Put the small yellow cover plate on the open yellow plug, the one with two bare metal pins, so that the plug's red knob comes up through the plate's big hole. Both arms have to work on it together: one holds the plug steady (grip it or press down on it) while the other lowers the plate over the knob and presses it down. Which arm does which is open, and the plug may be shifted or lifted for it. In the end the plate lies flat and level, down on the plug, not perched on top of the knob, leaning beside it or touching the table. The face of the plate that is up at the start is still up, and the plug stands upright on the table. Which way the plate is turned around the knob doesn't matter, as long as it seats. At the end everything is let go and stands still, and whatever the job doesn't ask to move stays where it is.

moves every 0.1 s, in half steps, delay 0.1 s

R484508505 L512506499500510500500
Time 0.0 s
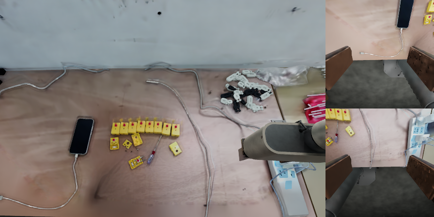C566 R558617269498600502600502494084 L370617273503600503600497497084

R464512508500504500500 L522518497498522502500
R437526515500508500495 L534526497498540502493
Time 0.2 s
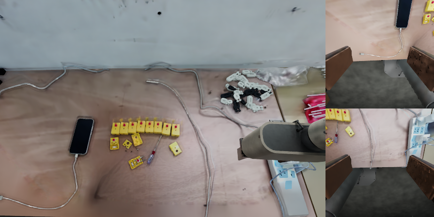C566 R556618269498600502600502493084 L371617273503600503600497492084

R415538520500508500495 L544532494498554500493
R403546520498510500492 L544534494498562500491
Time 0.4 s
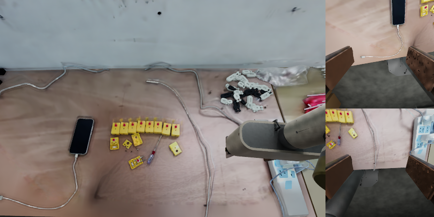C566 R549622271499600502599502490081 L376619273504600503597497474079

R397552523498512500493 L540534496498566502492
R395556523498514500491 L538532494498566502491
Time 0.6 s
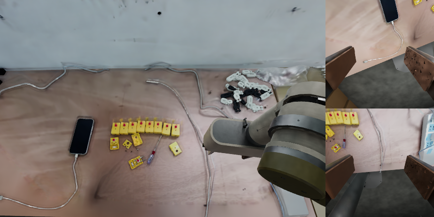C566 R538627273499600502599502485076 L381623273504600502587497451073

R397556523498516500492 L536530494498566502493
R397558523498518500490 L534530495498566502492
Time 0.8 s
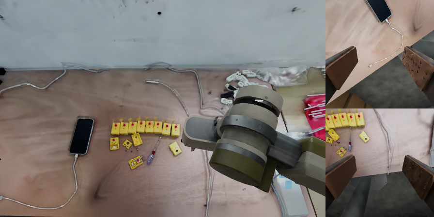C566 R528633276499600502598501479070 L385626273504600501572498430067

R397560521498518500491 L532530495498566504493
R397562519498516500490 L532530495498566504492
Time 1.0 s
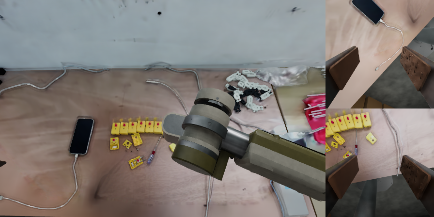C566 R517640279499600501596501471063 L389628273503600500551499414062

R397564519498518500492 L532530497498566504494
R401564520498518500492 L530530497498566506493
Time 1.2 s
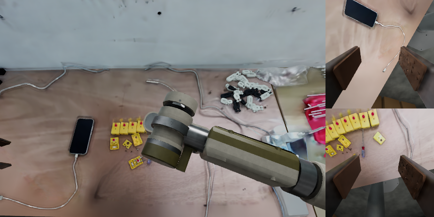C566 R506647282499600501594501465056 L392631273502600500528499404057

R401566520498518500493 L532530495498566506494
R401568518498518500494 L532532495500564504495
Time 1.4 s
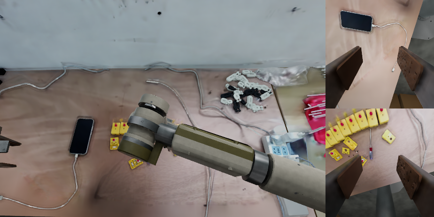C566 R496654285500600501591501458051 L396634273500600500502500400052

R401570516498516500500 L532532495500566504500
R405572516498514500500 L532534495500566506500
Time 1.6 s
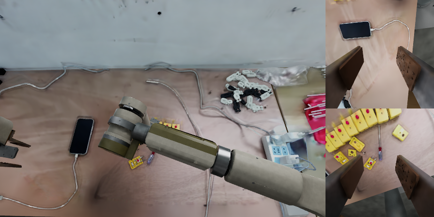C566 R486661287500600501588500452048 L399636273498600501477500403049

R407574516498514500500 L534534495502566506500
R413576516498512500500 L536536494502564506500
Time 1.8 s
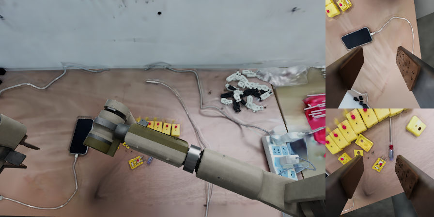C566 R476669290500600500585500447047 L403640273497600503453501412049

R417576514498510500500 L538538494502562504500
R436568509 L538538494502554504500
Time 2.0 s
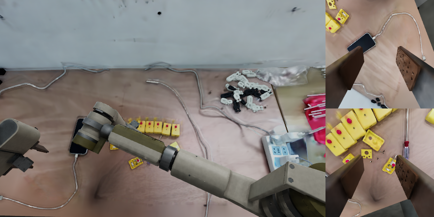C566 R468678292500600500582500443047 L407643273496600505433501426049

R452560504 L532536495500544504500
R472544501 L526528493500532502500
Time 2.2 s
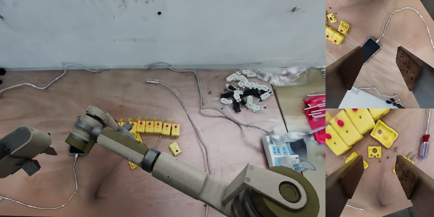C566 R461685293500600500582500442047 L411647273496600507420501440049

R486528499 L518522493500520500500
R494512500 L508514496498510502500
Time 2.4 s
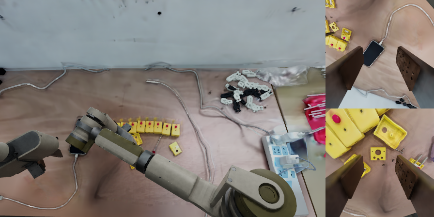C566 R460690293500600499581499442047 L413649273497600509414501449049

L500506496
L498504498
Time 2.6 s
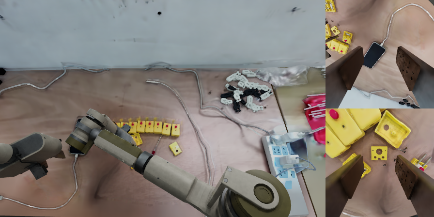C566 R459691293500600499582499442047 L415650272497600508413501451049

L498504498
L498504496
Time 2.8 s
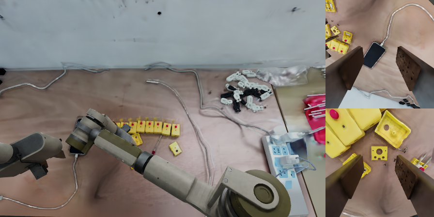C566 R459691293500600499582499442047 L414650272497600508413501451049

L498506496
L500504498
hold
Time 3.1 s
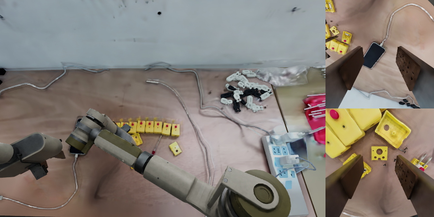C566 R459691293500600499582499442047 L414650272496600508413501451049

hold
hold
R502510502500500500488
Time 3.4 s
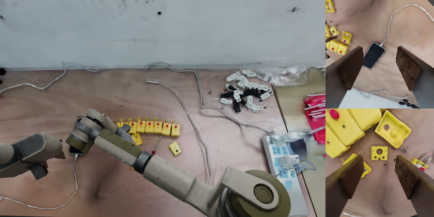C566 R459691293500600499582499442047 L414650272496600508413501451049

R502518502500500500488
R500522500
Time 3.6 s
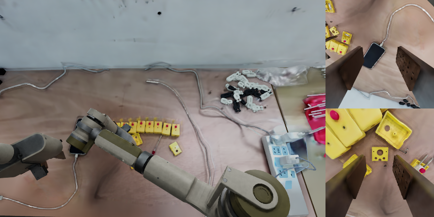C566 R459692294500600500581500442038 L414650272496600508413500451049

R500522500
R500514500
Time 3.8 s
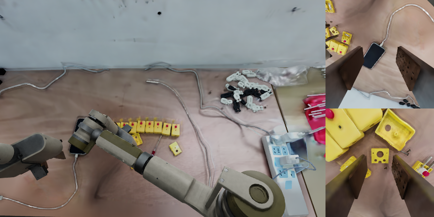C566 R459694294500600499581500442037 L414650272496600508413500451049

R500510500
R500504500
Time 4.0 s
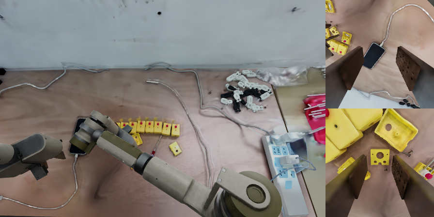C566 R459695294500600499581500442036 L414650272496600508413500451049

hold
hold
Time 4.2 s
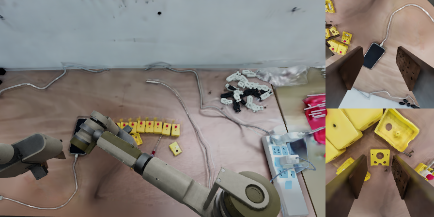C566 R459696294500600499581500442036 L414650272496600508413500451049

hold
R500508498
R500514498502502500500
R500514498
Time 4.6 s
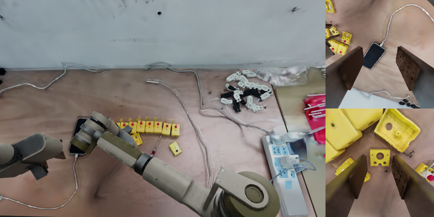C566 R459697294500600500581500442036 L414650272496600508413500451049

R502514498
R502510500
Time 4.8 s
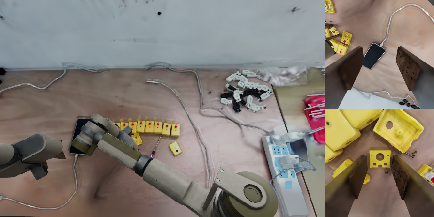C566 R459698293500600500581500441036 L414650272496600508413500451049

R500506500
R500502500500500500485
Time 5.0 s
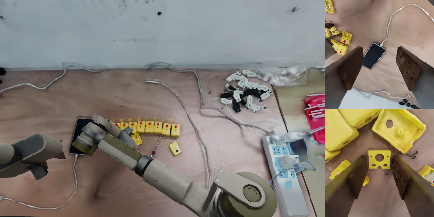C566 R459699294500600500581500441036 L414650272496600508413500451049

R500500500500500500485
R500500500500500500494
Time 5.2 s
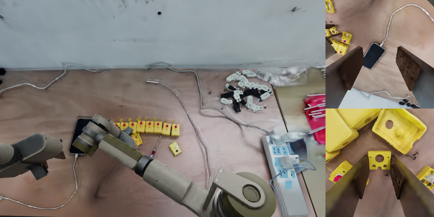C566 R459699294500600500581500441029 L414650272496600508413500451049

R500500500500500500494
R500500500500500500494
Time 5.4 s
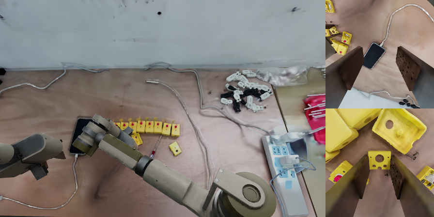C566 R459699294500600500581500441029 L414650272496600508413500451049

R500500500500500500504
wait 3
R500496500 L514508499502510500500
R500490500 L530516499504518500500
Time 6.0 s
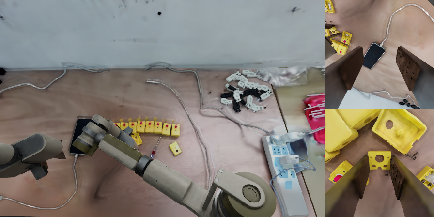C566 R459699294500600500581500441029 L415650272496600508412500453049

R500480500 L548528496506534502500
R500474502 L560538497506550504500
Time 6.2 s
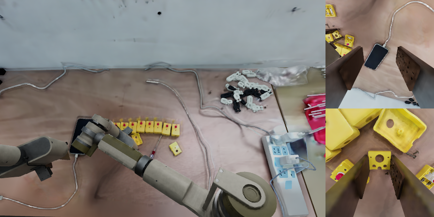C566 R459698293500600500581500441029 L419653272496599511408501462049

R504466496500506500500 L560542495508558502500
R507460488500512500500 L556544494510562500500
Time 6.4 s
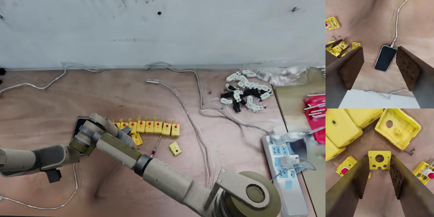C566 R459695293500600500580500441029 L425657272498599514402501482049

R515468477500520500500 L550544494510562500500
R523476467500528500500 L548544494510562500500
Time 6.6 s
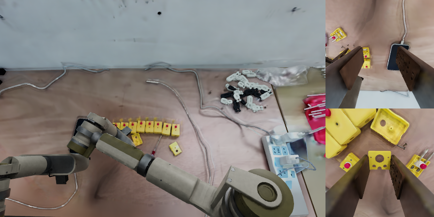C566 R460691291500600500577500436029 L431661272502598519400501506049

R524486465500528500500 L546544494510562498500
R523494467500528500500 L546544494508562496500
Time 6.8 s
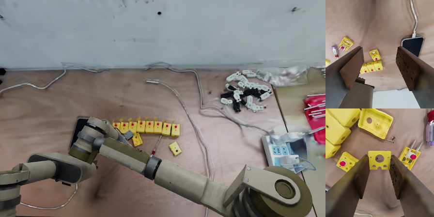C566 R462689287500600500569500427029 L436666272507597522405500531049

R521498467500524500500 L544548494508560496500
R521500471500522500500 L544550494508560494500
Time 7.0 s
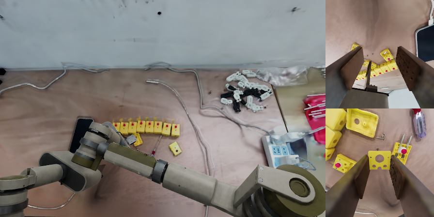C566 R464688283500600500561500420029 L442671271515596522416500554049

R517502473500520500500 L548554496506560494500
R515502473500516500500 L552558496506558494500
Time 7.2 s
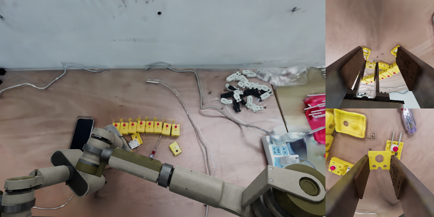C566 R466688280500600500554500416029 L447676271522595521431500573049

R513504479500510500500 L550556498504540494500
R511504481500506500500 L548554498500524496500
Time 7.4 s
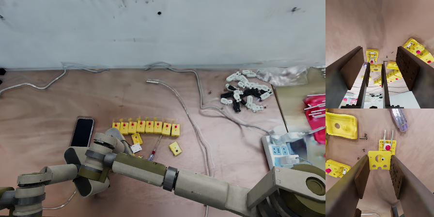C566 R467688278500600500549500413029 L453682271528594518447500585049

R507502488500506500500 L536540498500512498500
R504502492 L526524499
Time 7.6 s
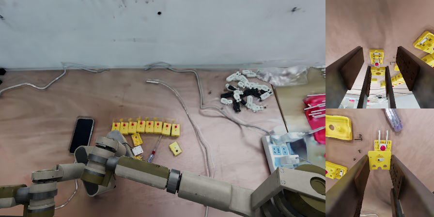C566 R468688276500600500547500412029 L457687271531594516454500589049

R502502496 L514510499
L504502498
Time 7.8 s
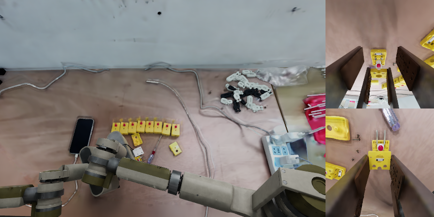C566 R469688275500600500546500411029 L459689271531594516454500589049

hold
hold
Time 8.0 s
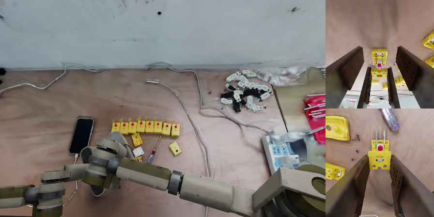C566 R469688275500600500546500411029 L460690271531594516454500589049

R508504504 L510514504
R514510505 L518528507
R512518505 L518532507500498502500
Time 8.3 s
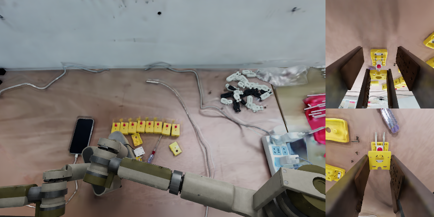C566 R470689275500600500546500411029 L461692272531594516454500589049

R506522502 L518532505
R502518500 L514524501
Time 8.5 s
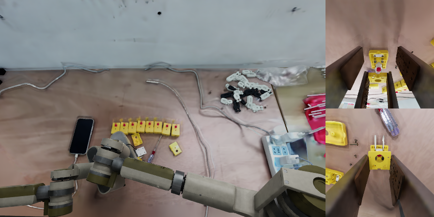C566 R471691276500600500546500411029 L463695273530594517454499589049

R500512500 L506516502
R500506500 L502506502500500500478
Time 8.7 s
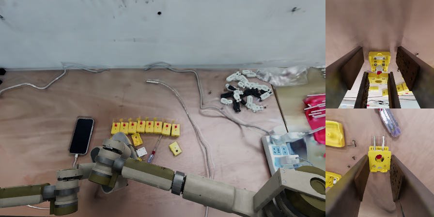C566 R471693276500600500546500411029 L464697273530594517453499588049

L500500500500500500478
L500500500500500500492
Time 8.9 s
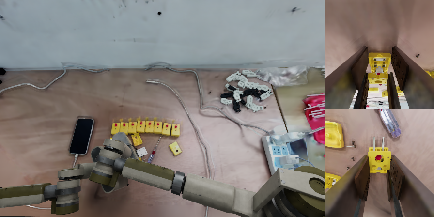C566 R471693276500600500546500411029 L464698273530594516453499588033

L500500500500500500494
L500500500500500500494
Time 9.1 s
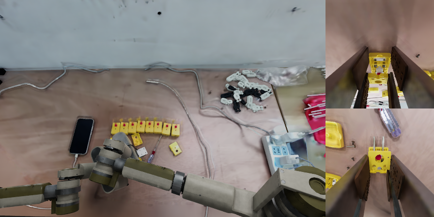C566 R471693276500600500546500411029 L464698273530594516453499588032

L500500500500500500494
L500500500500500500504
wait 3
R498500500498500500490
R496502502
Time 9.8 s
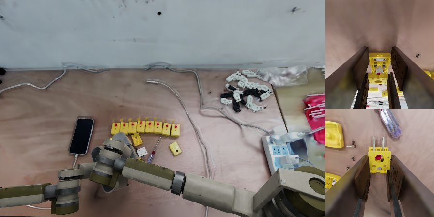C566 R472693276500600500546500411029 L464698273530594516453499588032

R498504502500500500504
R498506500
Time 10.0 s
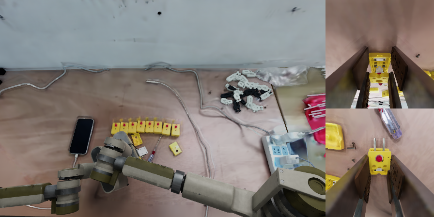C566 R472694276500600500546500411029 L464698273530594516453499588032

R500512500500500500490
R500514500
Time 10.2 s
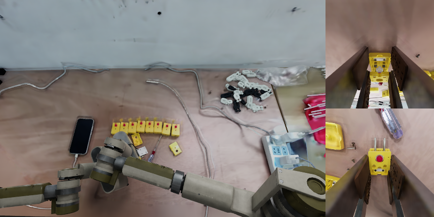C566 R472694276500600500546500411029 L464698273530594516453499588032

R500512498498500500504
R500508498
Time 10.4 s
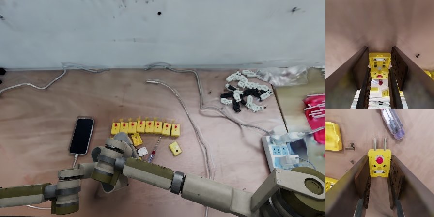C566 R472696276500600500546500411029 L464698273530594516453499588032

R500506500500500500490
hold
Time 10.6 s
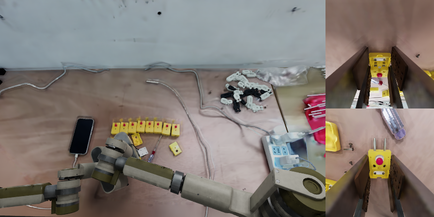C566 R472697276500600500546500411029 L464698273530594516453499588032

R498502498500500500504
hold
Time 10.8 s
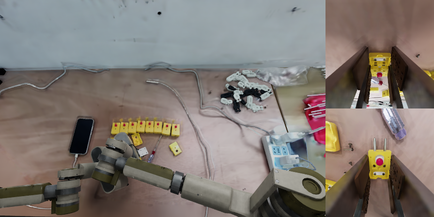C566 R472697276500600500546500411029 L464698273530594516453499588032

R500500500498500500490
hold
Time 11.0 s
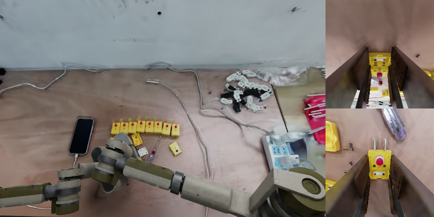C566 R472697277500600500546500411029 L464698273530594517453499588032

R500500500500500500504
hold
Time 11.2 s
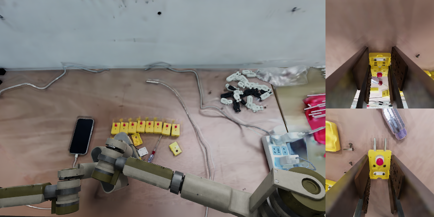C566 R472697277500600500546500411029 L464698273530594517453499588032

R500500500500500500490
R498500498
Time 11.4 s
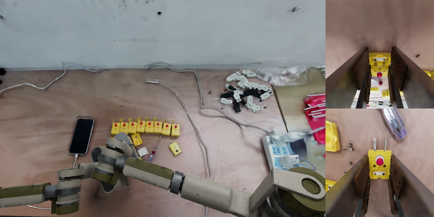C566 R472697277500600500546500411029 L464698273530594517453499588032

R496500496500500500504
R496500498500500500514
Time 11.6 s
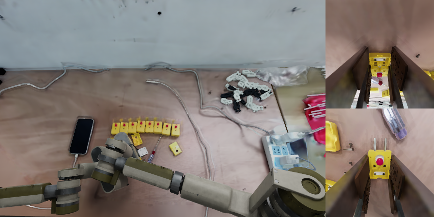C566 R471697277500600500546500411029 L464698273530594516453499588032

R498500498500500500507
L500500500500500500514
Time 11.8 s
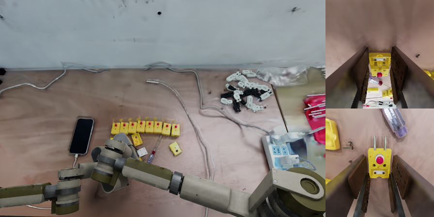C566 R471697276500600500546500411038 L464698273530594516453499588032

L500500498500500500510
hold
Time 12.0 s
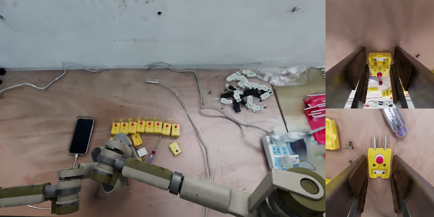C566 R471697276500600500546500411037 L464698273530594517453499588042

hold
hold
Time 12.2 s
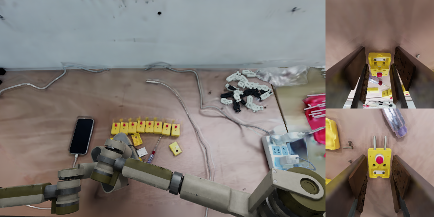C566 R471697276500600500546500411037 L464698273530594517453499588043

hold
R500490500
R500482502
R502464504 L498488500
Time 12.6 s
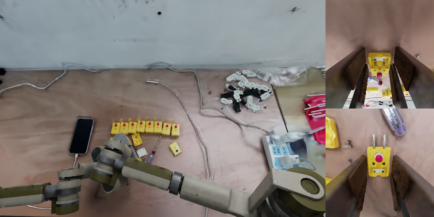C566 R471696276500600500546500411037 L464698273530594517453499588043

R504450504 L496476498
R506446506 L488458491
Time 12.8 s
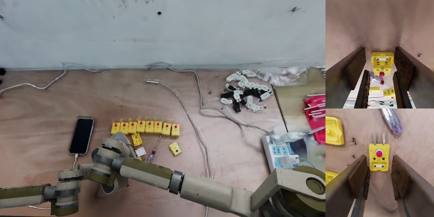C566 R470692276500600499546499411037 L464697272530594516454500589043

R508444508 L475440489
R508452508 L471444489
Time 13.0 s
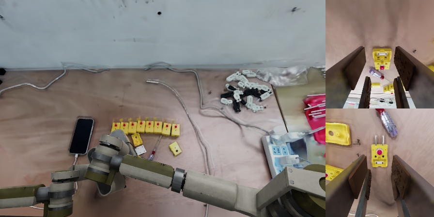C566 R471686276500600499546499411037 L463691271530594516454500589043

R508462506 L471454489
R506476504 L480468493
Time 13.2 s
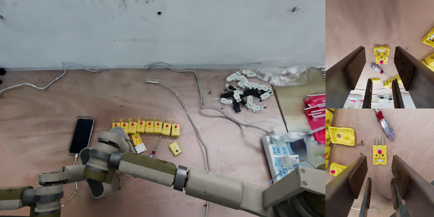C566 R472681277500600499546500411037 L460686269530594516454500589043

R504486504 L486482497
R502494502 L494492498
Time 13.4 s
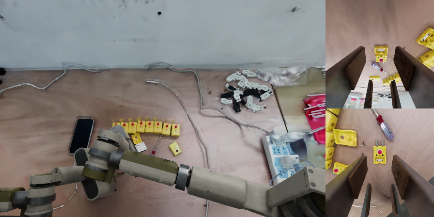C566 R472679277500600500546500411037 L458683268530594516454500589043

hold
hold
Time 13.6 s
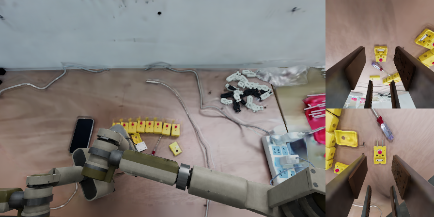C566 R473678277500600500546500411037 L457682268530594516454500589043

hold
hold
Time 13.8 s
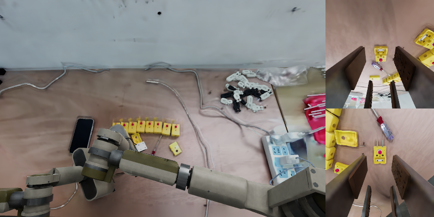C566 R473678277500600500546500411037 L457682268530594516454500589043

hold
hold
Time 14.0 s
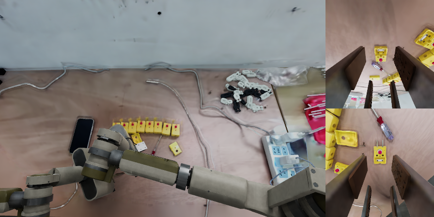C566 R473678277500600500546500411037 L457682268530594516454500589043

hold
hold
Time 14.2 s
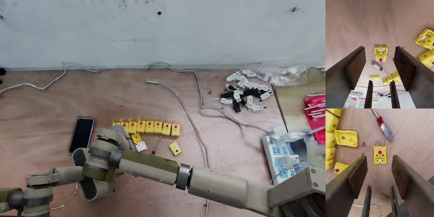C566 R473678277500600500546500411037 L457682268530594516454500589043

hold
hold
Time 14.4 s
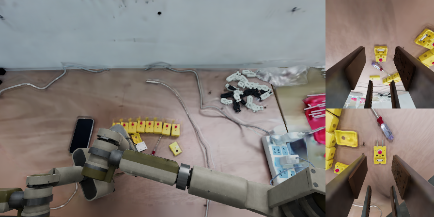C566 R473678277500600500546500411037 L457682268530594516454500589043

hold
hold
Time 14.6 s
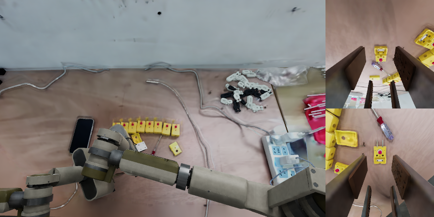C566 R473678277500600500546500411037 L457682268530594516454500589043

hold
hold
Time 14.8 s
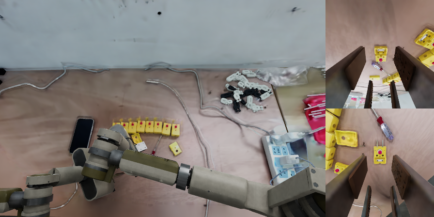C566 R473678277500600500546500411037 L457682268530594516454500589043

done
